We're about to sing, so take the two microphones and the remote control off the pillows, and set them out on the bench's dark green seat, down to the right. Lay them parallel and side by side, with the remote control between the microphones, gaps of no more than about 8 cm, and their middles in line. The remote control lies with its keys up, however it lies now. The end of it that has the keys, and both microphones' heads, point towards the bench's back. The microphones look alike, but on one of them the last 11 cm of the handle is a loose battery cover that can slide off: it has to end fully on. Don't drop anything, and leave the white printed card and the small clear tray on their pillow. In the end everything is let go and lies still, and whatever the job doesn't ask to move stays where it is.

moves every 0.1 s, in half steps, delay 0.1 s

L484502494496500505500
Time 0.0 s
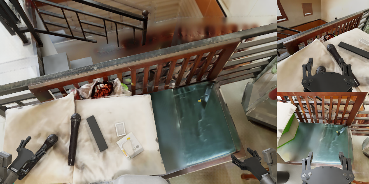C564 R612749300472557577594502533072e595743186 L398747310542524587590501456072e418750192

L469504487492502510500
L443508476488504518500e448436477
L427512470484504523500e438416472
L408524456475504531492
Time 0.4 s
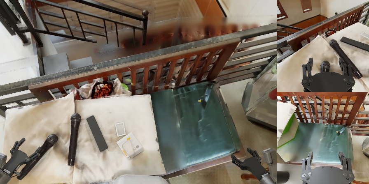C564 R612749300472557577594502533072e595743186 L388748306541535584588508454072e412742190

L399526448471506536492
L426536437471504539491e470408474
L459550429471506539495e501408458
L497558427472506533493
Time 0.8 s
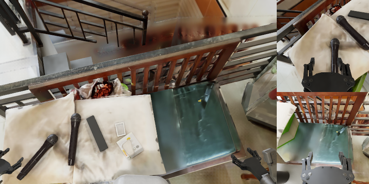C564 R612749300472557577594502533072e595743186 L374754296533558575583520448063e405729186

L518552437477504527495
L526538456485504517500
L522528468491504511500
L510516483494502506500
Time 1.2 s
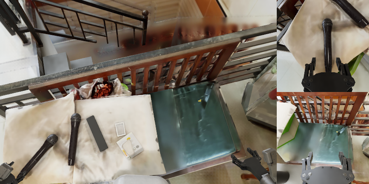C564 R612749300472557577594502533072e595743186 L377764284523573564577527442057e411721179

L504504495
hold
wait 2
L501510512495498496500
L502520521490498490500
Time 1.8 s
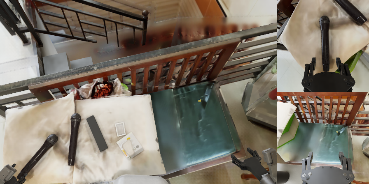C564 R612749300472557577594502533072e595743186 L378765284523574563577526442057e411720179

L506536537484500480500
L508550548479498473500
L516558552483500478500
L518560551487500485500
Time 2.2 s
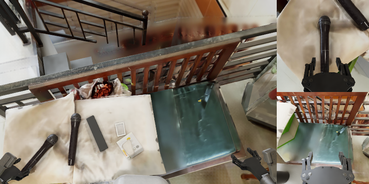C564 R612749300472557577594502533072e595743186 L379773291533577554580508441057e400719186

L519548538493500490500
L515534526
L508518512
L504506502
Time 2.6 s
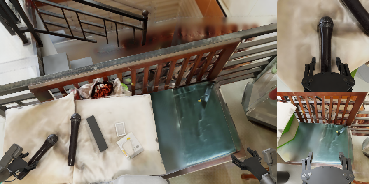C564 R612749300472557577594502533072e595743186 L382782298537578551580501441057e394721193

hold
hold
L501504502
L502506503
L503506505
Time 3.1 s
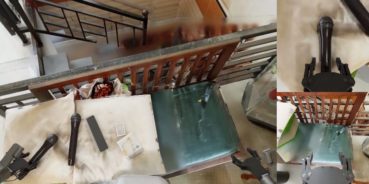C564 R612749300472557577594502533072e595743186 L382783299537578551581501441057e394721193

L503506505
L503506505
L503506505
L503508505
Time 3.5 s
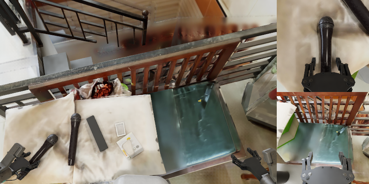C564 R612749300472557577594502533072e595743186 L383784300537578551581501441057e393721194

L503508505
L503506505
L502506503499500498500
L502506503
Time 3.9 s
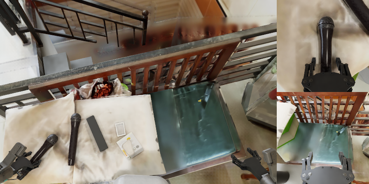C564 R612749300472557577594502533072e595743186 L384785300537578551581500441057e393722194

L503506505
L503506505
L503508505
L503506505
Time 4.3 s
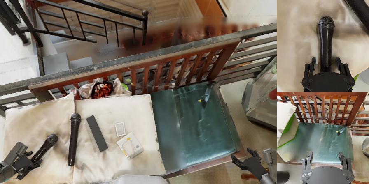C564 R612749300472557577594502533072e595743186 L384786301537578551581500441057e392722195

L503506505500502500490
L503506505500502500490
L502506503500500500494
L502506503
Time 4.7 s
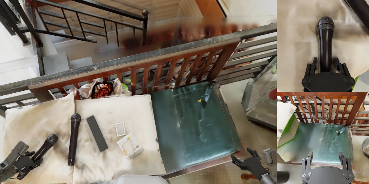C564 R612749300472557577594502533072e595743186 L385788302538578551580500440048e392722196

L502506503
L503506505
L500500500
L500500500
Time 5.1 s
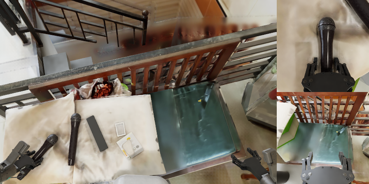C564 R612749300472557577594502533072e595743186 L385788303538577551580500441048e392723196

hold
hold
L500500500500500500460
L500500500500500500460
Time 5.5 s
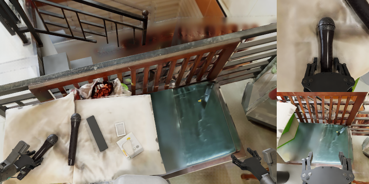C564 R612749300472557577594502533072e595743186 L385788303538578551580500440035e392723196

L500500500500500500465
L500500500500500500466
L500500500500500500466
hold
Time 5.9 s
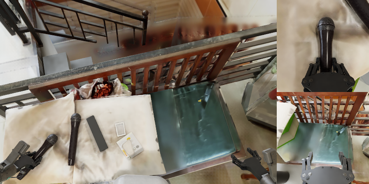C564 R612749300472557577594502533072e595743186 L385788303538578551580500440035e392722195

R493496507505496497500 L498482497501500502490
R486492515509490492500 L498464494
R475486527515484487500e511484495 L496436483507498510490
R466480535520480484500e515480497 L494418473510498515490
R455480540523472480492 L508412468506490506490
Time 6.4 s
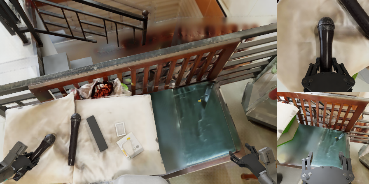C564 R608746305469551580590489542072e596742187 L384777299533578554581506441035e396721191

R449476546528468476492 L521414471502484496490
R448472552529468475491 L543440495493480478490
R445470554531466474495e539492529 L556466518484478462490
R444470553531466474493e544486533 L565478531484480455490
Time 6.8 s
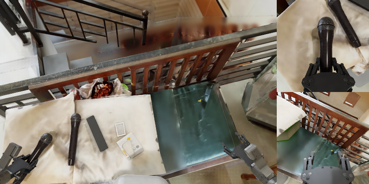C564 R598741314459541581576466556062e601742190 L391765296535576555588494453035e400720187

R443474548529466475495 L565480536486480454490
R444474545531466474500 L565484536489482455490
R443474544531466474500 L562484535490482456490
R441474538531466474500 L557484531492486460490e491530523
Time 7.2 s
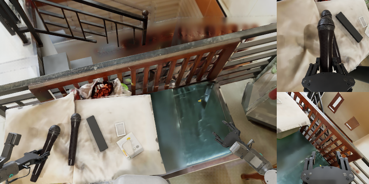C564 R586735324446532578551439561057e610740198 L404762303551568553586459470035e396726193

R438474533531466474500 L555484531495490465490e495522518
R434478523531468474500 L554490526495490467490
R431478516531468474500 L560484527495492465490
R428480508530466473500 L573476530499494460490e498516511
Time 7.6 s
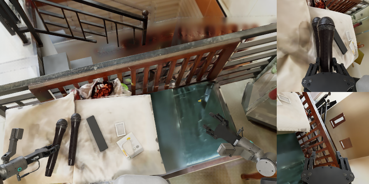C564 R573729329433526570523418553057e617736208 L416759309563555555574436480035e396733197

R426480504530466473500 L581482530496494459490
R426482502531466474500 L602476533496498452490
R426482497531468474500 L619468533497502446490e475484520
R437486497524474479500 L627466530496506447490e454460529
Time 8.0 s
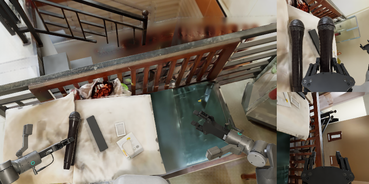C564 R556725330422526557491405531057e624729218 L437752317577528557544412483035e394737201

R445488494519476482500 L630476521490510449490
R461492495514482485500 L629470519488510450490
R472494497512488489500 L628466517487508453490
R486498500507494496500 L618466514488508457490
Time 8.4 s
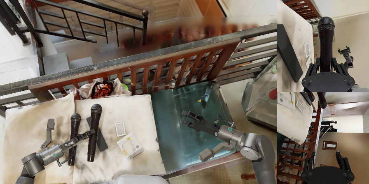C564 R548723329418528550479404519057e628723224 L459748322585506553514402489035e388734209

R494500499 L608468509487506460490
L595468508488504465490
L591468506488502465490
L594464506487500463490
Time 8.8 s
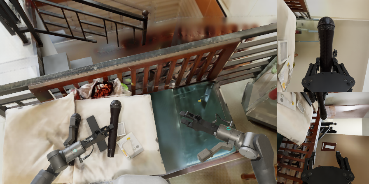C564 R547723329417528549478404517057e628721225 L482742325584486552483401500035e388743221

L601462506486500461490
L615454506487500463490e594614525
L625450507489500466490e622618523
L627442506491500472490
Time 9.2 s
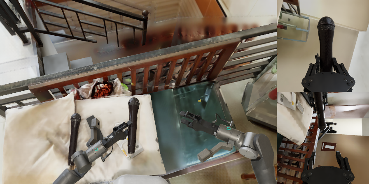C564 R547722329417528549478404517057e628721225 L505736327578472555460409510035e402760228

L624448505491500480490
L608454502493500483490
L593460502495500486490e606540520
L567472503496500491490e584526510
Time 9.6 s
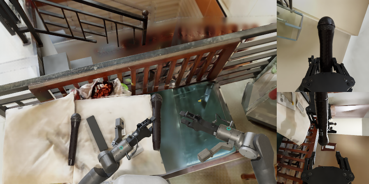C564 R547722329417528549478404517057e628721225 L527728328575468558451414515035e423773233

L547476502496500491490
L523486501
L507492500
L500496500
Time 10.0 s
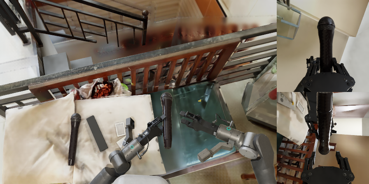C564 R547723329417528549478404517057e628721225 L533726328574466558448416516035e432776234

L500494500
L500494500
L500494500
L500494500
L498494501
L498496501
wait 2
R497502502501500504500
R493506504500500510500
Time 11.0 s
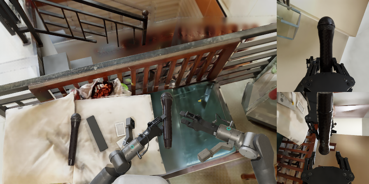C564 R547723329417527549478404516057e628722225 L534726328574466558448416516035e432776235

R490510507500500517500
R487512509501500523500
R483516511500502529500
R482518512499502530500
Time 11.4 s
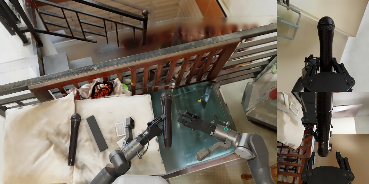C564 R544724331414513549494401515057e628723225 L533726328573466559448416516035e432776235

R480518513499502530500
R477518516500500529500
R471514517500500524500
R467510520500500522500
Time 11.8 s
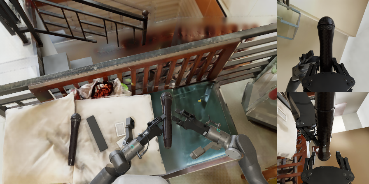C564 R539728335413495550514402515057e627727229 L533726328573466559448416516035e432776235

R463500520501500516500
R462496523500500510500
R469494519
R476494514
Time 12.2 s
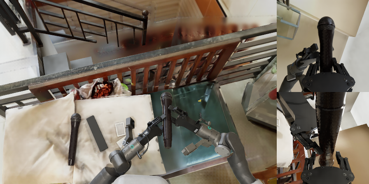C564 R533728338414489550521403515057e623736233 L533726328573466558448416516035e432776235

R488496508501502502460
R497498502501500502460
R499498498501500502460
R498500497498500501465
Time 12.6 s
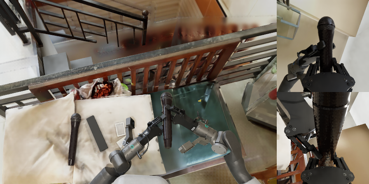C564 R531727340414488550522403514036e622739235 L533726328574466558448416516035e432776235

R499502498498500501465
R499502498500500500465
R498500497
R498502497
R497502499
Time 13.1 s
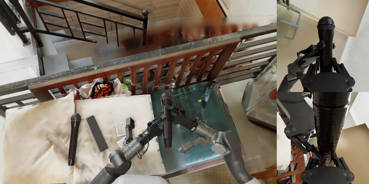C564 R531727340415488551522404514036e622739235 L533726328574466558448416516035e432776235

hold
hold
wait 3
L502500499500500500522
L501500497500500500522
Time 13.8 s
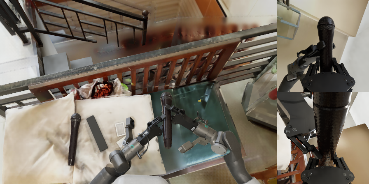C564 R531727340415488551522403514036e622740235 L533725328573466559448416516037e432776234

L488506489500500500519
R503492501 L477520480
R503492501 L456536467500500507500
R502494499 L440542458504502509500
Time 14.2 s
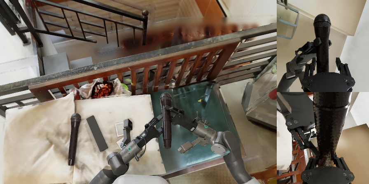C564 R530728340414489550521403515036e622740235 L529725325573464558447416514056e427774232

R515504504499502498490 L438542472517506522500
R529514511497506495490 L441540487531508535500
R551530521493512490490 L443530502540508538500
R564542527491514487490 L451526509545510537500
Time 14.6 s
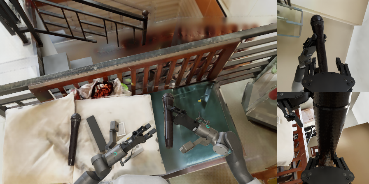C564 R534731341415492553519403516036e623737234 L517731319581466548461408501056e410767229

R583554533490516482490 L452528515546508536500e449468535
R597562536489518476490 L451528516548506535500e457470529
R603568539488516472490 L450526515549506532500
R605570540488514472490 L450526515547506531500
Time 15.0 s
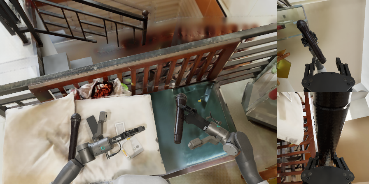C564 R553745348422512562504403523036e626731231 L507734320592474529485408464056e398759237

R606570542489512469490 L448524516548506528500
R606568542489508466490 L448522516550508527500
R603570541493504464490 L445522515550508527500
R597572540493502464490 L445522515550506527500
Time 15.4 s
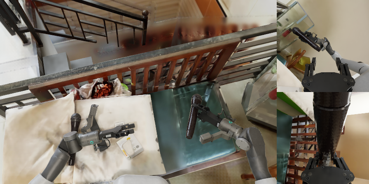C564 R574762355432536564481407532036e626731235 L497737321598483513496427432056e391752243

R583584538493498461490 L444520517550506527500
R574592534494496458490 L442518515550506527500
R551600526495492460490 L441516513550506527500e477466516
R532602519497490461490 L442516510549508530500e477464513
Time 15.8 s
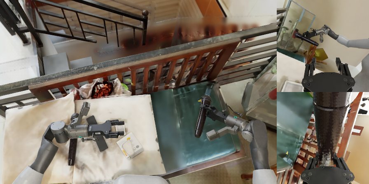C564 R589783361444559558451420535036e622737244 L486740322600499502502457410056e385744247

R515600514500488464490 L440514512549508530500
R507596510499486467490 L440514512547508531500
R500594507500484468490 L442514508546510532500
R497594507502484467490 L446512505546512532500
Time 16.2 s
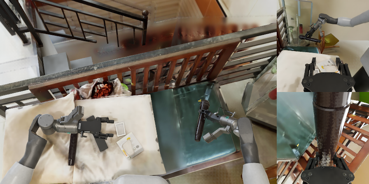C564 R592805362457573552428437529036e617744250 L475743322598521497498492400056e380735249

R496598505502482467490e485510525 L448510506546512532500e471424503
R496600505503480464490e486508529 L450510505546512532500e470414499
R499606503503476462490 L453516503545514535500
R496610501503474462490 L458514499542518534500
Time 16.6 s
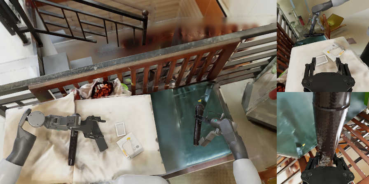C564 R592827363470582548410459515036e613748256 L465745322590544498485525404056e376722249

R498614501504474459490 L462512501543520531500
R498614504505472458490 L465508502545520530500e487408492
R498610504506470459490 L467510501543522531500e489392491
R498608501507470461490 L464518497539524536500
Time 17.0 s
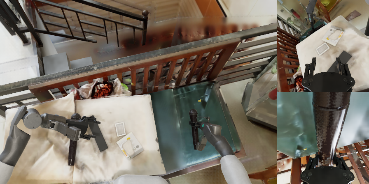C564 R591851363487587548401488493036e604753263 L458747322577564502462548421056e374711248

R501590502505476468490 L468514500539526532500e506388491
R502574499503480472490 L473504504539526529500e507360486
R506548506504486478490 L467514501540532538500e510346486
R504536502503490486490 L461518500545538545500e513344484
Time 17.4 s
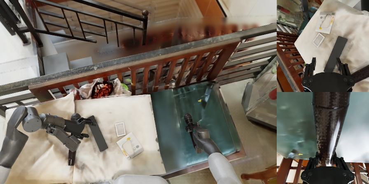C564 R591866363496587549403508479036e596757269 L453748322566575507445555437056e373708246

R505514504503496493490 L452516501545542552500e516344484
R505502504 L446514503544544557500e519342485
R505498504 L438512505538546564500e522334490
R505498504 L434508509534546564500e526326492
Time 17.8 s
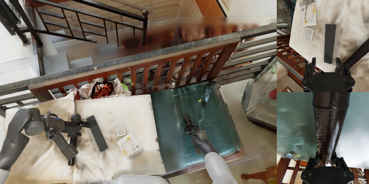C564 R591869363499587550404512476036e592758271 L442751322538591516413541471056e373705246

R502496503e504490509 L452496511518534548500e532312493
R502496503e506490508 L448502506505526547500e538296496
R506494506 L456496503497520546500e544286509
R504496507 L463490503490516543500e548276521
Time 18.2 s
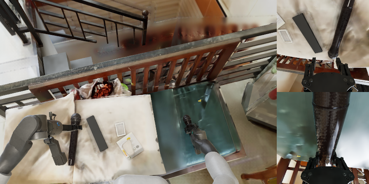C564 R591869363499587549404512476036e593757272 L431752325517594528402518498056e373704244

R504496507 L475488502484510537500e552272530
R503496505 L482488502482502534500e554268536
R502496506 L487488502480500531500e553268539
R502496506 L501488497475494524500e552268542
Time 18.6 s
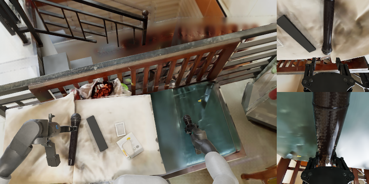C564 R591869363499587550404512476036e593757272 L427752325509594533400508506056e373704243

R502496506 L503488498475492520500e554268543
R502496503 L503488498475492520500e554268543
R502496503 L503488498475492520500e554268543
R502496503 L503486498475492520500e554268543
R504498502 L503486498475492520500e554268543
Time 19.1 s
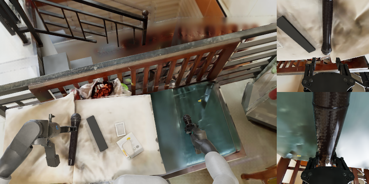C564 R591869363499587550404512476036e593757272 L427752325510594533401508506056e373704243

R504498502 L503486498475492520500e554268543
R504498502 L503486498475492520500e554268543
R504498502 L503486498475492520500e554268543
R502498503 L503486498476492521500e554268543
R502498503 L503486498476492521500e554268543
L503486498476492521500e554268543
L503486498476492521500e554268543
L503486498476492521500e554268543
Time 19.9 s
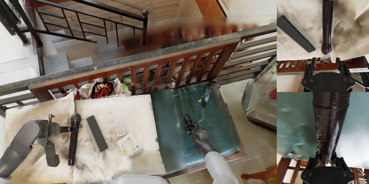C564 R592869364499587550404513476036e593757272 L427752325510594533401508506056e373704243

L503486498476492521500e554268543
L503486498476492521500e554268543
L503486498476492521500e554268543
L503486498476492521500e554268543
L503486498476492521500e554268543
L503486498476492521500e554268543
L503486498476492521500e554268543
L503486498476492521500e554268543
L503486498476492521500e554268543
L503486498476492521500e554268543
R502502499 L500500500500500500500
R503504498
R503504498
R502504496
R502506496
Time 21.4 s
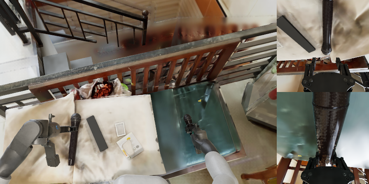C564 R592869364499586550404512476036e592757272 L427752325510594533401508506056e373704243

R503508493
R502508492
R502506492
R502508492
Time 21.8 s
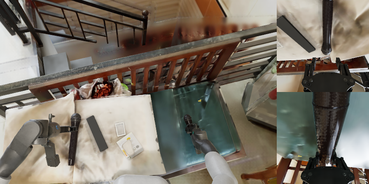C564 R592870363499586550404512477036e592757272 L427752325510594533401508506056e373704243

R503508493
R502510492
R502510492
R500510490
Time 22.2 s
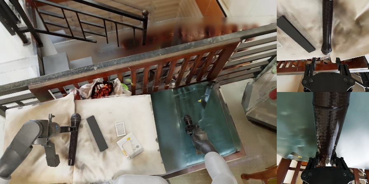C564 R592871363499586551404512477036e591757272 L427752325510594533401508506056e373704243

R502508492
R502508492
R502508492
R502508492
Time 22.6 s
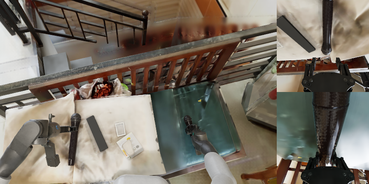C564 R593872362499586551404512477036e591758272 L427752325510594533401508506056e373704243

R500508490
R500508490
R502508492
R503508493
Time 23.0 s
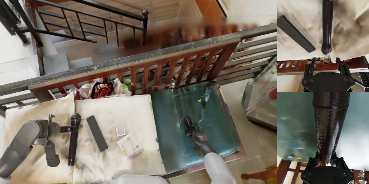C564 R593872362499586551404512477036e591758272 L427752325510594533401508506056e373704243

R502508492
R500508493
R502508492
R502508492
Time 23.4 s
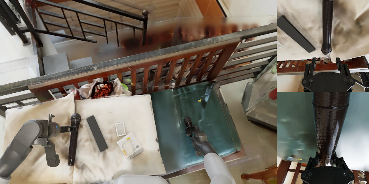C564 R593873361499586551404512477036e590758272 L427752325510594533401508506056e373704243

R502508492
R500508490
R500510490
R500510490
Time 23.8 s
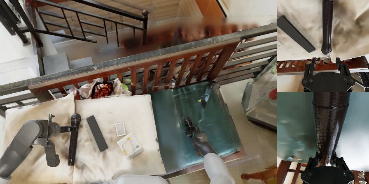C564 R593874361499586551404512477036e590758272 L427752325510594533401508506056e373704243

R502510489
R501512487
R501512487
R501512487
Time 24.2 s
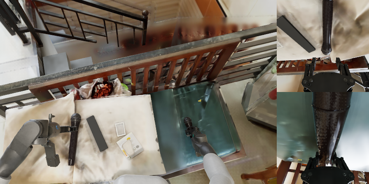C564 R593875361499586551404512477036e589759272 L427752325510594533401508506056e373704243

R501510487
R501510487
R502510489
R502512489
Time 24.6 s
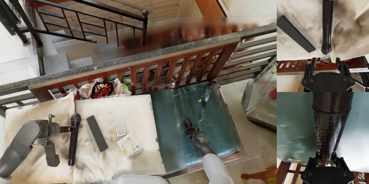C564 R593875360498586551404512477036e588759272 L427752325510594533401508506056e373704243

R500500500500500500490
R500500500
hold
hold
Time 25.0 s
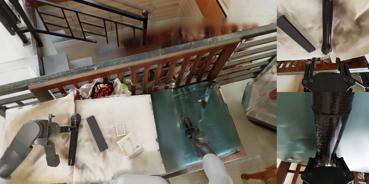C564 R593875360498586551404512477036e588759272 L427752325510594533401508506056e373704243

hold
R501502497500500500514
R501502497500500500510
R501502497500500500508
hold
R499494496
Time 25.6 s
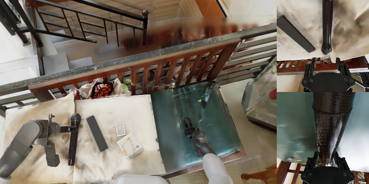C564 R593875360498586551404512477045e589759272 L427752325510594533401508506056e373704243

R501486494
R501474497
R499466496
R497450492
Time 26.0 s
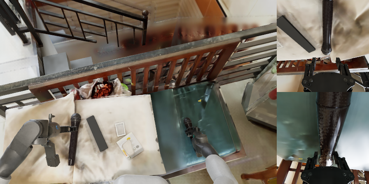C564 R594872360499586551404512477045e594757269 L427752325510594533401508506056e373704243

R498440489
R498432487
R498426482
R498430479500498500506
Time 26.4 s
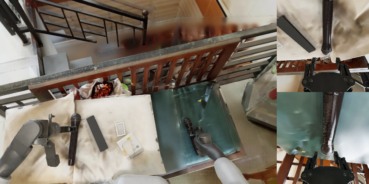C564 R594857357499586551403512477045e607751262 L427752325510594533401508506056e373704243

R498438482501498502506
R498454487501500502508
R499466488500500500505
R497482492
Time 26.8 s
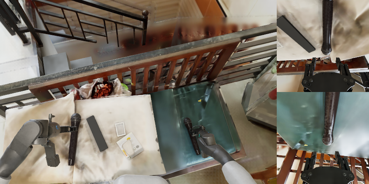C564 R594847354498586551403512477054e614746257 L427752325510594533401508506056e373704243

R501494497
hold
hold
L500502500e500500500
L506504501e501502504
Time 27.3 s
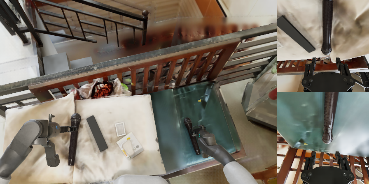C564 R594846354498586551404512477054e614746256 L427752325510594533401508506056e373704243

L511510502498500497500e501502509
L517512503498502497500e501502512
L517516503496502498500e501502516
L519520504496502498500e501502519
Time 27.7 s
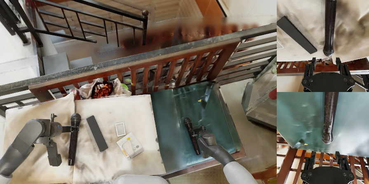C564 R594846354498586551404512477054e614746256 L430755326512594531401510507056e373705245

L521522505496502498500e502500521
L522524504496502498500e503498522
L521526505494502499500e503494522
L517530503493502500500e504488524
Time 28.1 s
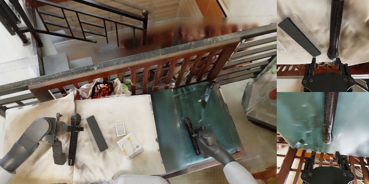C564 R594846354498586551404512477054e614746256 L434760327513595527401511508056e373704249

L511526505497502502500e503482519
L505524504498500504500e504476517
L499520506497498507500e504472517
L490518507497498507500e505472514
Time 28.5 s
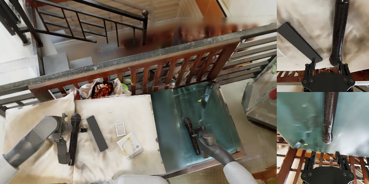C564 R594846354498586551404512477054e615746256 L436766327511596524401509508056e374701253

L485518506498498508500e504474509
L479518505498496508500e504474507
L478516503498496508500e504474502
L475512502500494507500e503478501
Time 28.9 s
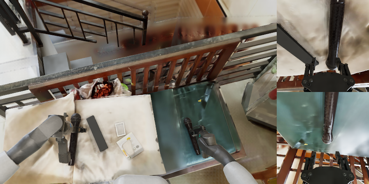C564 R594846354498586551404512477054e615746256 L432770328505597523400504506056e375696255

L476510504499496506500e503480498
L478508503501496504500e502484499
L482506502e501488497
L490502500499498503500e502494499
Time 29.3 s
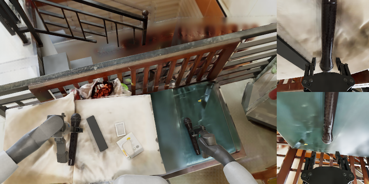C564 R594846354498586551404512477054e615746256 L428772328501597523400501504056e375693255

Le501498502
hold
hold
hold
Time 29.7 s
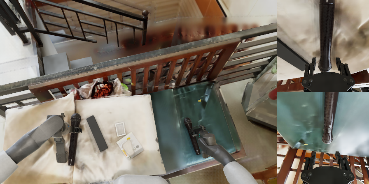C564 R594846354498586551404512477054e615746256 L427772328500597522400500503056e376692255

hold
L501502502
L501506502
L499508503
L499510503
L501508502
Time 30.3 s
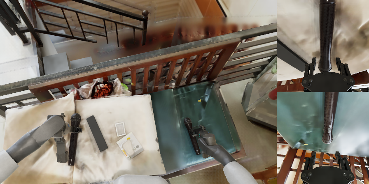C564 R594846354498586551404512477054e615746256 L427773329500597522400500503056e376691256

L500508500
L501508502
L501508502e503486505
L499508503e504486507
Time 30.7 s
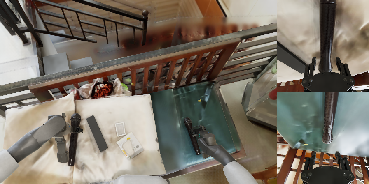C564 R594846354498586551404512477054e615746256 L427775329500597522400500503056e376691256

L497506502
L498506501
L500510500
L501510502
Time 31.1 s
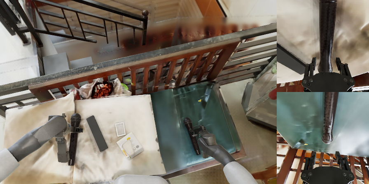C564 R594846354498586551404512477054e615746256 L427776329500597523400500503056e376689257

L501510502
L498506501
L498506501
L501508502
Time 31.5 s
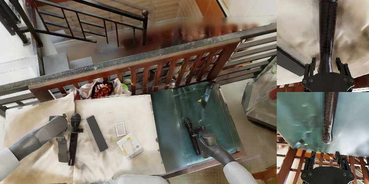C564 R594846354498586551404512477054e615746256 L427778330500597523400499503056e377689258

L501510502
L499510503
L498508501
L500506500497500499491
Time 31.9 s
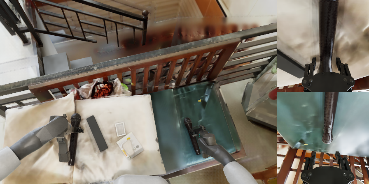C564 R594846354498586551404512477054e615746256 L427779330500597522400499503056e377689259

L501508502497500499491
L499508503500500500494e498512504
L499506503e496518501
L502508499
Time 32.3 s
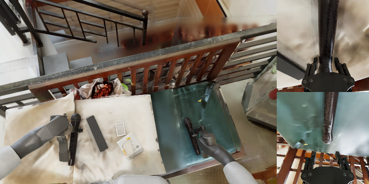C564 R594846354498586551404512477054e615746256 L427781331500598522400499503048e377689260

L500508500
L500506500
L500500500
hold
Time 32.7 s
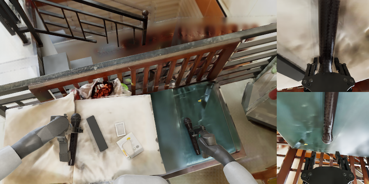C564 R594846354498586551404512477054e615746256 L427782331500598522400500503048e377690260

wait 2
L500500500500500500460
L500500500500500500460
L500500500500500500465
L500500500500500500465
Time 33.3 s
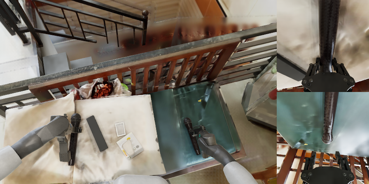C564 R594846354498586551404512477054e615746256 L427781331500598522400500503035e377690260

L500500500500500500465
hold
R487488499502498506500 L499484498
R474474498502496513500 L499466498
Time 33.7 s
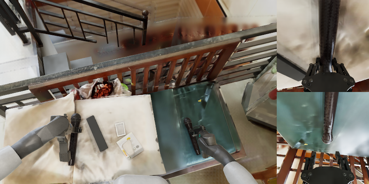C564 R593845353497586551403510476054e615744255 L427781330500598521400500502035e377690259

R462452497503494522500 L502440499500500500490
R453436498504494527500 L504422495497500499490
R447414497502496535500 L523422506499496488490
R441398494499496542500 L542432515501490480490
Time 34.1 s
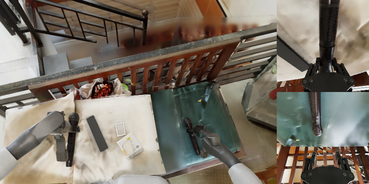C564 R583833352477583551404490473054e620739251 L429768328504598518400504501035e377689258

R446386495499500542500 L561466533503482469490
R447382497498502543500 L578496551507478461490
R441386494493502543500 L575484546505476458490
R435390493492502542500 L569458541505476458490
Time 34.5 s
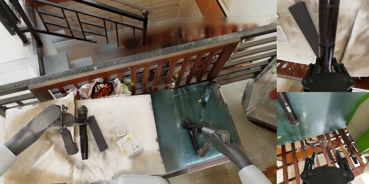C564 R571810350452573548412459475054e624733247 L444763336527594523406530486035e378687259

R421396493492500542500 L556444540507480464490
R412404492490500538500e498508497 L545446530504484471490
R404412490488498535500e491520504 L533456524504488478490
R397418487489494534500 L524466518504492485490
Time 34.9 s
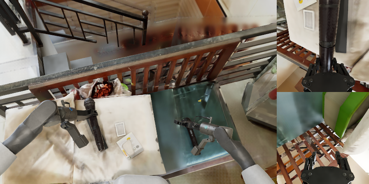C564 R553790347432560543428433480054e624732247 L454753342544585530417551476035e377687259

R399420486489492529500 L512482511503496493490
R403416489486490526500 L504490507
R404410490489486522500 L502494503
R404410490489484519500 L501496502e496510498
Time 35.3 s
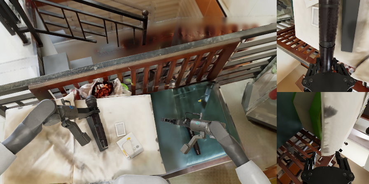C564 R533774344419549531445418484054e621736253 L456751343545583531419553475035e377688259

R402412487492482513500 L501496502e496512498
R401416485493482507500
R397422480497486499500
R395428477501488494500
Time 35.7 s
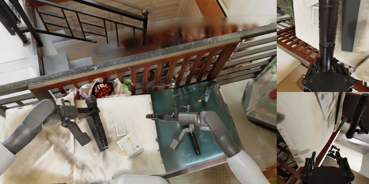C564 R513757341413546519451414485054e615738266 L456751343545583531419553475035e377689259

R388436470505490489500e452506571
R385444469509494484500e440508575
R383448463512498482500
R386456464514502481500
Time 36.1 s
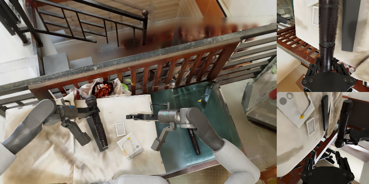C564 R490746336418554520442421480054e604737280 L456750343545583532419553476035e377689259

R402468465514502481500
R417476470512502482500
R439484478510502486500
R454488483508500490500
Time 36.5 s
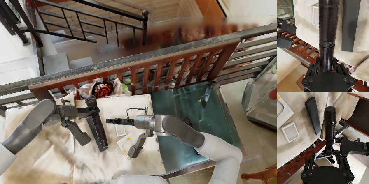C564 R473741330426562526433430476054e592734292 L456750343545583532419553476035e377689259

R478494493504500495500
R492496498e497486507
Re504488502
hold
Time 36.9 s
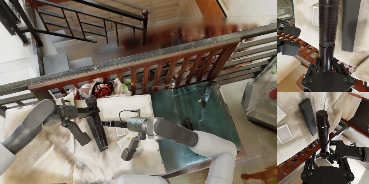C564 R470740329427563527432432475054e588732296 L456750343546583532419553476035e377689259

hold
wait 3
R490510507
R480518513
R465530519502502499500
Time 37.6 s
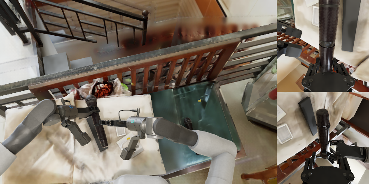C564 R469741330427563527431432475054e587732296 L456750343546583532419554476035e377689259

R455540523e471502510
R452544518e469504511
R457542522
R464532515
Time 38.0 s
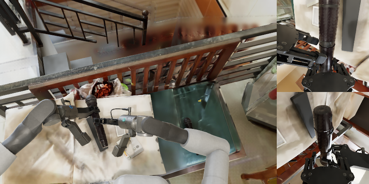C564 R459749335428563529431432475054e580733298 L456750343546583532419554476035e377689259

R474526508
R487514502501500502460
R497506499501500502460
R501502497500500500460
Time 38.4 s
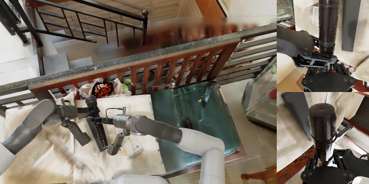C564 R456752336427562529431432475038e577734299 L456750343546583532419554476035e377689259

R502502499499500498466
R500502500499500498466
R500502500500500500466
hold
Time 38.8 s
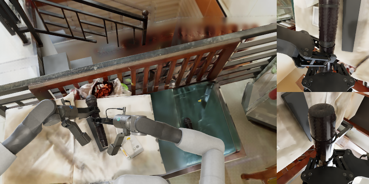C564 R456752336427562529431432475035e577734299 L456750343546583532419554476036e377689259

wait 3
L500500500500500500522
L500498500500500500522
L493488497500498500519
L486480490
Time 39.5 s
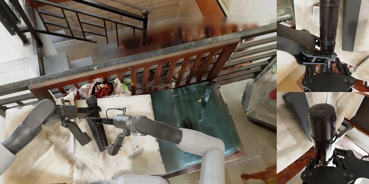C564 R456753336428563529431432475035e577735299 L455750343545583532419554475054e377689258

L483466485
L479458483
R517496500 L481460486
R533498502 L485468488
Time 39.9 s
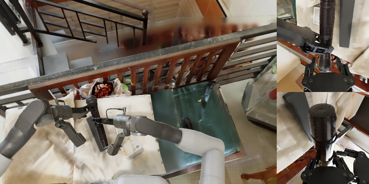C564 R457752336427563529431432475035e580734298 L451742340545583532419553475056e375692254

R559500506 L490488492500502500500
R577500503 L495504496498504501500
R599504508 L496514493496504505500
R613508506 L494518492494502506500
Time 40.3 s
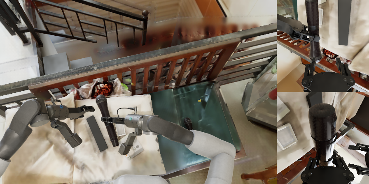C564 R472753337427562528431432474035e592735291 L450741339545584531418553476056e375694253

R624514508e588510431 L493522490496504508500
R625518507e583510422 L494524487494506509500
R625522510 L493528486492506510505
R625526510 L492528484492506510505
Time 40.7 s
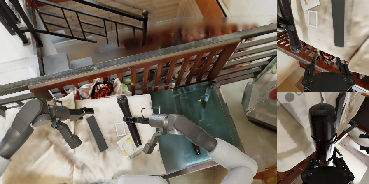C564 R495756338427562528432432474035e607735279 L449744338542587527415548477057e375692254

R625530510 L490528485492506510500
R625532510 L491528487492506510500
R627536513500504493490e538490428 L489528488492506510500
R627540513502504489490e529490437 L491526487494506509500
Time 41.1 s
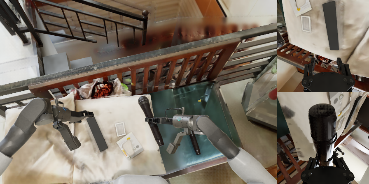C564 R523763340429564528430434474035e621730262 L447749335536591521411540479061e376689256

R620546510504504485490 L493522490496504508500e506478506
R620556510504506481490 L495518489494504506500e506476506
R604574507505506479490 L494514492494504506500
R591590506507506478490 L496512493496502505500
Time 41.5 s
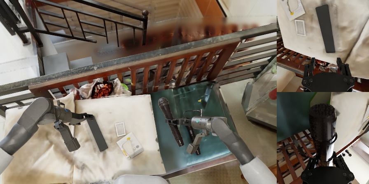C564 R547775342438571534421445472035e625728252 L446752334533593518409536481061e377686257

R559608501504504478490 L497510495
R536622500504504478490 L499506496
R509630496504504481490 L499506496
R498632494502504482490 L499506496
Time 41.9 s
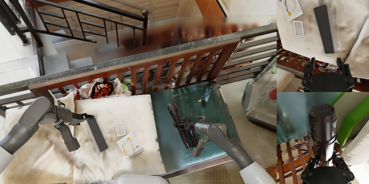C564 R557798344453579540412461472035e624732249 L445752333532593517408535481061e378686258

R491632494502502482490 L499506496
R491632494504502481490e463566506 L499506496
R489632495505504482490e457570505 L499504496
R488632493503506483490
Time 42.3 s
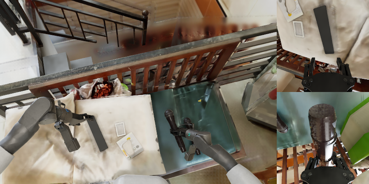C564 R555825344465582544407475473035e617743251 L445753333532593517408535481061e378686258

R491632494502504482490
R491634494502502482490
R494630494504504481490
R496626493504504481490
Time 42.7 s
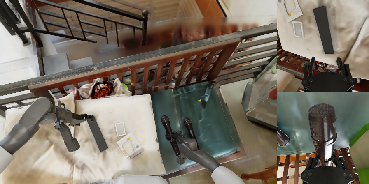C564 R553851344478585548404489474035e606755254 L445753333532593517408534481061e378686258

R494608492502502484490
R497592492501502487490
R501566497503502491490
R501548497502502492490
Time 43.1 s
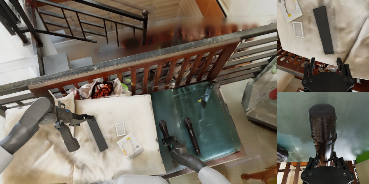C564 R552869344486585551403498475035e596762257 L445753333532593517408534481061e378686258

R501524497
R501508497
hold
hold
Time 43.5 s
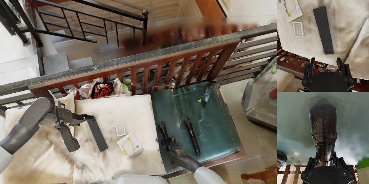C564 R552872344488585551403501476035e593764258 L445753333532593517408534481061e378686258

R504502499
R503504498
R504504495
R503506493
R503504493
R501506494
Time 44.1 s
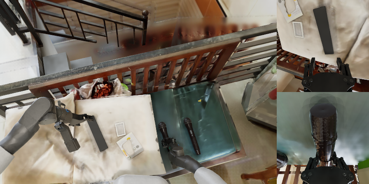C564 R552873343488585551403501476035e593764258 L445753333532593517408534481061e378686258

R502506496
R501506494
R499506496
R499506496
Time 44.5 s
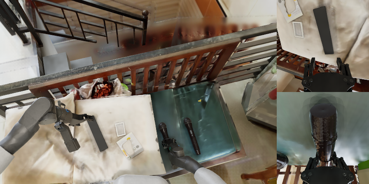C564 R553874342488585551403501476035e592764258 L445753333532593517408534481061e378686258

R499504496
R499506496
R501506494
R501506494
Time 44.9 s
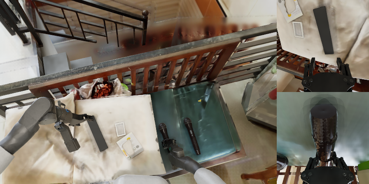C564 R553875342488585551403501476035e592765258 L445753333532593517408534481061e378686258

R499506496
R499506496
R498506494
R498506494
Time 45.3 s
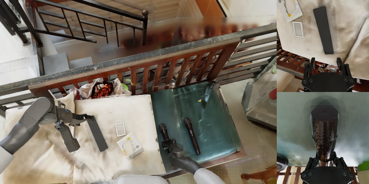C564 R553875342488585551403501476035e592765257 L445753333532593517408534481061e378686258

R500508493
R500506493
R499506491
R499508491
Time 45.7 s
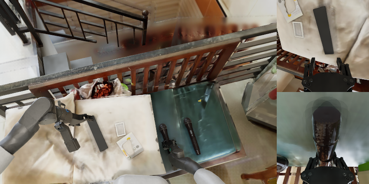C564 R553876341488585551403501476034e592765257 L445753333532593517408534481061e378686258

R499508491
R500500500
hold
hold
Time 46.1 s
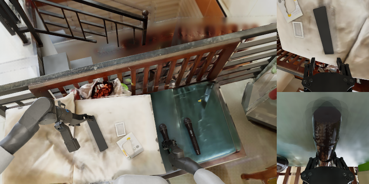C564 R553876341488585551403501476034e592765257 L445753333532593517408534481061e378686258

hold
hold
R500500500500500500514 L502506499499498503500
R500500500500500500511 L504510499498494504500
R500500500502500499509 L508514494497492507500
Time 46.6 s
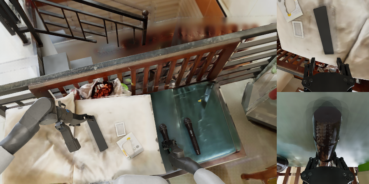C564 R553876341488585551403501476044e592765257 L446754333530594517408533478061e378684258

L510518493497490509500
R501488497 L513524491496488512500
R499476496 L515528490495486513500
R503458493 L518536488493484514500
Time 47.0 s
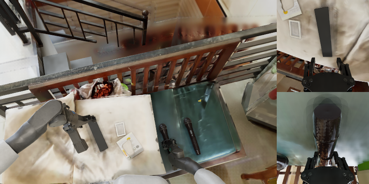C564 R553873341489585552403502476044e594764256 L448758332521596517409526468061e381680263

R503444491 L520542491494484516500
R504428485 L517546493496488512500e521496546
R505416479 L515548497496492508500e511518541
R505418479 L511544498495496503500
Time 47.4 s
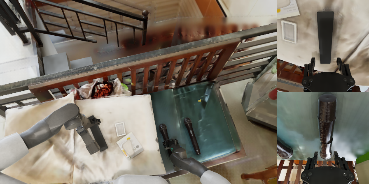C564 R555862339489585551403502476044e601760253 L451766331512598516411517458061e385676269

R504426481 L507536503
R503446483501500502507 L503526505
R504460488501500502507 L502520503e495528511
R503480493 L501510502e493526507
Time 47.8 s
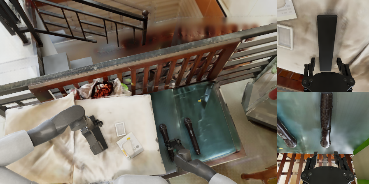C564 R556847335488585552403501476050e609754248 L452773331510598515411515457061e386679274

R501494497 L503504501
hold
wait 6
L499502503501498502500
L501506504
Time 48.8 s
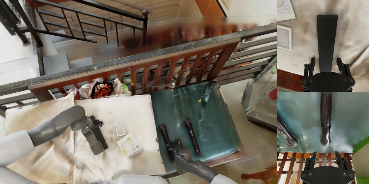C564 R556847334488585552403501476051e610754248 L452773331510598515411515456061e386682275

L501508502
L501506502e494520502
L499506503e492524503
L501508502
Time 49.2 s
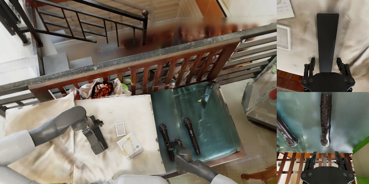C564 R556847334488585552403501476051e610754248 L452775332509598515411515457061e386683276

L500506500
L500504500501500502491
L501506502501498502491
L503506501500500500494e498514504
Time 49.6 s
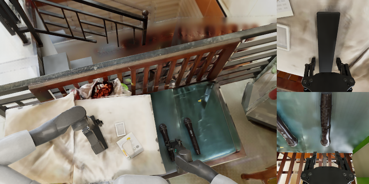C564 R556847334488585552403501476051e610754248 L452776333509598516412515456053e385685276

L502506499e496518501
L502506499
L500506500
L500504500500500500460
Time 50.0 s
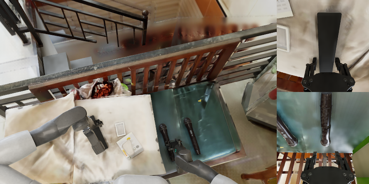C564 R556847334488585552403501476051e610754248 L452776333509598516411515456052e385686276

L500500500500500500460
L500500500500500500460
L500500500500500500460
L500500500500500500460
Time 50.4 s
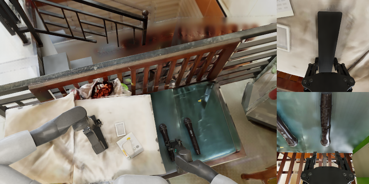C564 R556847334488585552403501476051e611753247 L453776333509598516411516456040e385686276

R501484502498500508500 L499482498
R501470502496500515500 L499464498
R503446505494498523500 L501434494
R499430506492498532500 L500416490
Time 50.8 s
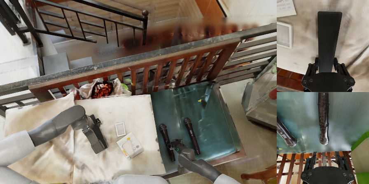C564 R555843334481585549403492476051e613750246 L452772332509598516412515456040e384686274

R503406512494498541506 L528402484505510487490
R499394513494496548506 L554398476509520474490
R500386514494498548506 L576410480514526467490
R496384512492498549500 L589424485519528460490e487508470
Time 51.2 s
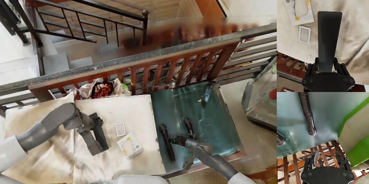C564 R554821334449575542414455476057e622738243 L462751328526595518411531468040e381686267

R490382510493496551505 L586422485517530457490
R490384510493496551500 L575416486515530458490
R482386505494494552500 L565406492518528459490
R478384503496492551500e501502497 L559402491518528459490
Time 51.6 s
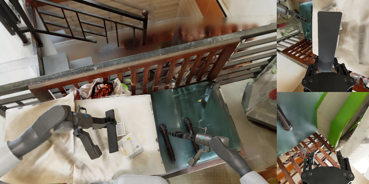C564 R549796335422551535439424476061e625732242 L479734325558579519421560493040e378688262

R465388495495490549500e494512499 L548412492514524464490
R453392488496490551500 L537426494511520471490
R439400478496486551500 L529446497507514478490
R432406474494486552500 L521462498506510484490
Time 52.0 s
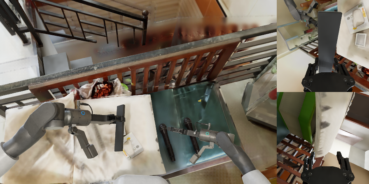C564 R539773332405519526474407475062e624735243 L487718323577562515437577509040e377690261

R423408472494486552500 L511482498503506493490
R421410469496484551500 L502496499
R422412466494482552500
R425412468494484552500
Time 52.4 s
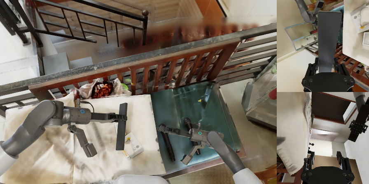C564 R526755327402487517509403477062e620742245 L489716323579559514439579512040e378690261

R429414473496484551500
R433416476495484549500
R444428482495488542500
R453438484496490537500
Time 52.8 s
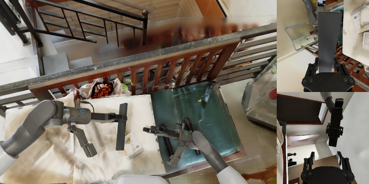C564 R511736321413451508548414484062e610753250 L489716323579559514439578512040e378690261

R466454489497492528500
R474468491499494520500
R487484499500498510500
R496496501
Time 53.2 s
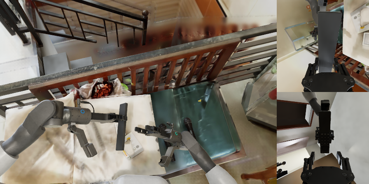C564 R506729319421439505560421487062e604759252 L489716323579559514439578512040e378690261

hold
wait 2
R486492493497502499500
R473482485496506501500
R454470468491510504500
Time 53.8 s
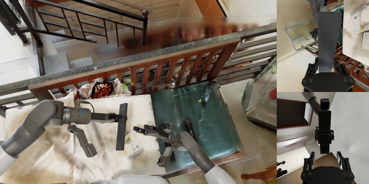C564 R504728319422438508560421487062e603759251 L489716323579559514439578512040e378690261

R441462463488514503500
R434454467491510504500
R438450479493506504500
R453460491
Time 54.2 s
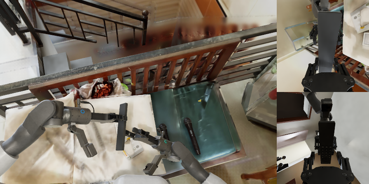C564 R490719315424438520560421487062e600763247 L489716323579559514439578512040e378690261

R466470496
R483484500500500500460
R496492498500500500460e491506497
R501498497500498500460e494506494
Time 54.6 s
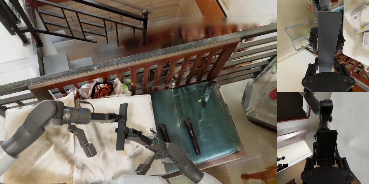C564 R486715314424438520561422487040e596765248 L489716323579559514439579512040e378690261

R502500499498500501460
R500500500498500501460
R500500500500500500460
hold
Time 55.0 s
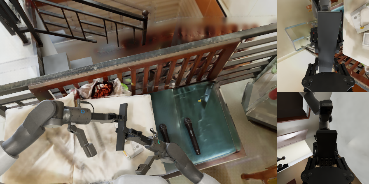C564 R486715314424438521561422488040e595766248 L489716323579559514439578512040e378690261

hold
L501500502500500500522
L500500500500500500522
L487490499500500500520
L473482496500500500505
L458468495
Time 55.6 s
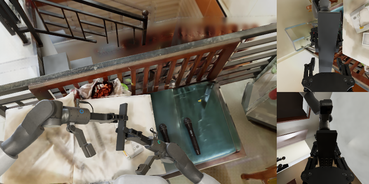C564 R486715314424438520561422488040e596765248 L486714323579560514439578512062e377691260

L449462493
R512512504501500494490 L456464496
R524524508501498487490 L466472496
R544542516501498477490 L482486498
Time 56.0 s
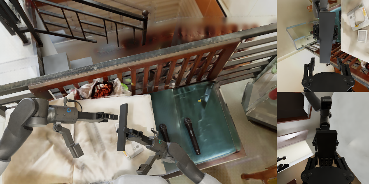C564 R488718314421441519558419488040e599763247 L478707321579559514439578512062e376693256

R558554521503500472490 L494496502
R572572528503502462490
R581584530504500456490
R590590533506502455490
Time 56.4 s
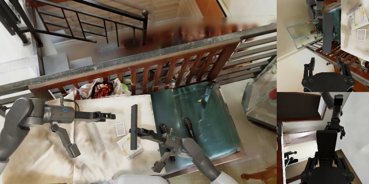C564 R502733319409463517535407487040e611752245 L477707321579559514439579512062e375694255

R590592533506506455490
R591592530506508455490e536454478
R590592529506508455490e527462479
R591596530504510456490
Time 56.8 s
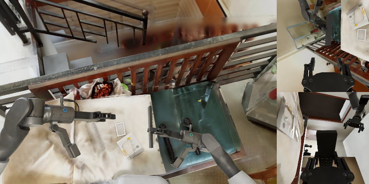C564 R518750324402490519506402482040e620742243 L477707321579559514439579512062e375694255

R591594528502510457490
R590594526501510458490
R588596527502510460490
R580602525500508461490
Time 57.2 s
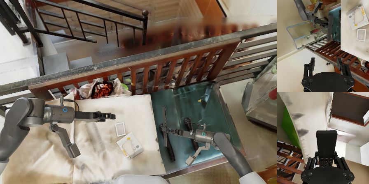C564 R536770329406521526474406480040e624736240 L477707321579559514439578512062e375694255

R570606525496508462490
R553616522494504463490
R541622518494502463490
R530624516494500463490
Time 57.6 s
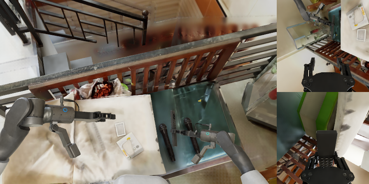C564 R551797335419551529444419484040e622738243 L477707321579559514439578512062e375694255

R526624514494498466490
R528624513494496466490
R536624514494496463490
R547618516496494462490
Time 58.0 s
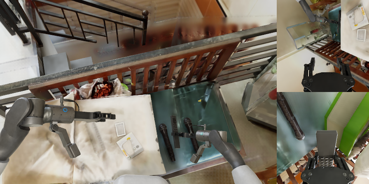C564 R557820337433570525426434485040e617744249 L477707321579559514439578512062e375694255

R556614515496492462490
R557614512499494460490
R550618510501494458490
R534622504501492456490
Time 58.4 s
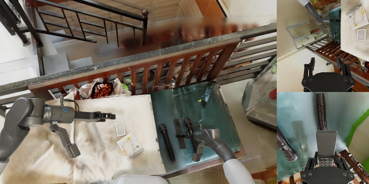C564 R570848341459589522409463481040e609751258 L477707321579559514439578512062e375694255

R524622503502492453490
R512606499504492459490
R508590497504494466490
R508566497502496474490
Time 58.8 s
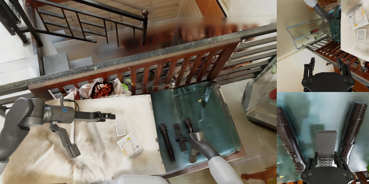C564 R574870342487596523403493476040e598757264 L477707321579559514439578512062e375694255

R505548497502496482490
R506522501502498489490
R502508499
hold
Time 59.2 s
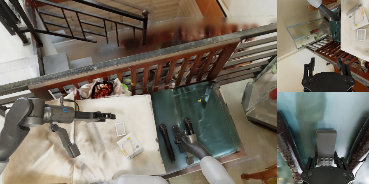C564 R575876341495597524403501475040e593760267 L477707321579559514439578512062e375694255

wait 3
R502500499
R502502496
R504504495
R502504496
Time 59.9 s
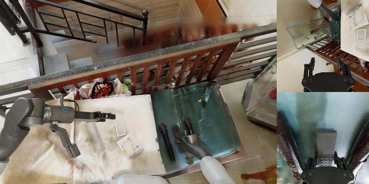C564 R575876341495597524403501474040e592760267 L477707321579559514439578512062e375694255

R504506495
R502506496
R498506497
R499506498
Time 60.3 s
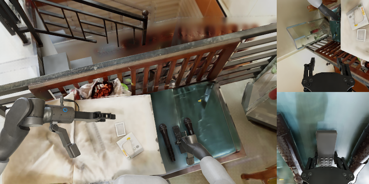C564 R575877341495597524403501474040e592760267 L477707321579559514439578512062e375694255

R499506498
R500500500
hold
R499498498
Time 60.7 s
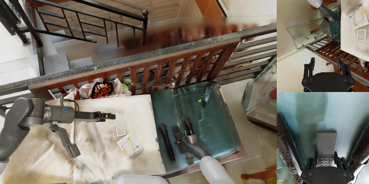C564 R575877341495597524403501475040e592760267 L477707321579559514439578512062e375694255

R501500497
R502502496
R502502496
R502502496
R502502496498500501514
R502500496498500501510
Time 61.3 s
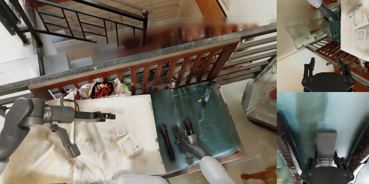C564 R575877341494597524403500474041e592760267 L477707321579559514439578512062e375694255

R503500498500500500508
hold
R502490499
R501480497
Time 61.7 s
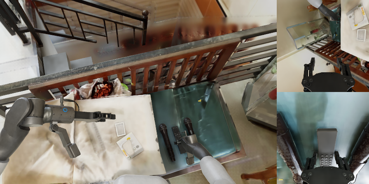C564 R575876341494597524403501474049e593760266 L477707321579559514439578512062e375694255

R501464497
R499454496
R501434494
R502420492
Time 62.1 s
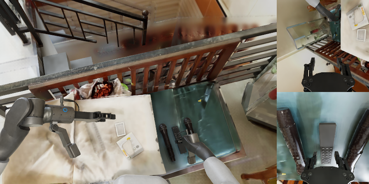C564 R576866340495597523403501474049e600757263 L477707321579559514439578512062e375694255

R503408493
R502404492
R500416493
R500430493
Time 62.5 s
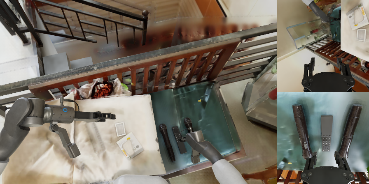C564 R577848339495597524403501474049e608752258 L477707321579559514439578512062e375694255

R500448493500500500506
R502462496500500500506e523474499
R499482496e518478505
R504492499
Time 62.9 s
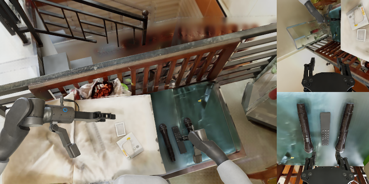C564 R577840338495597524403501475055e612749256 L477707321579559514439578512062e375694255

hold
hold
hold
hold
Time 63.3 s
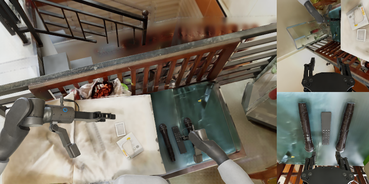C564 R577840338494597524403501474055e612748256 L477707321579559514439578512062e375694255

hold
hold
hold
hold
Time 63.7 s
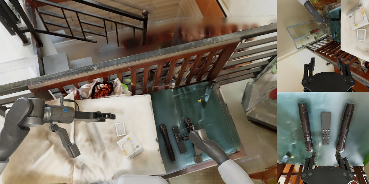C564 R577840338494597524403501474055e612748256 L477707321579559514439578512062e375694255

hold
hold
hold
hold
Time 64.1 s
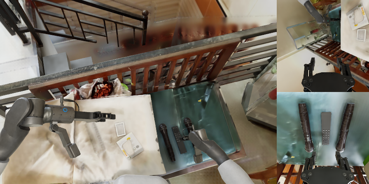C564 R577840338494597524403501474055e612748256 L477707321579559514439578512062e375694255

hold
hold
hold
hold
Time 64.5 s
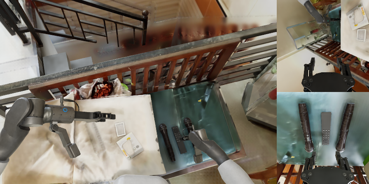C564 R577840338494597524403501474055e612748256 L477707321579559514439578512062e375694255

done
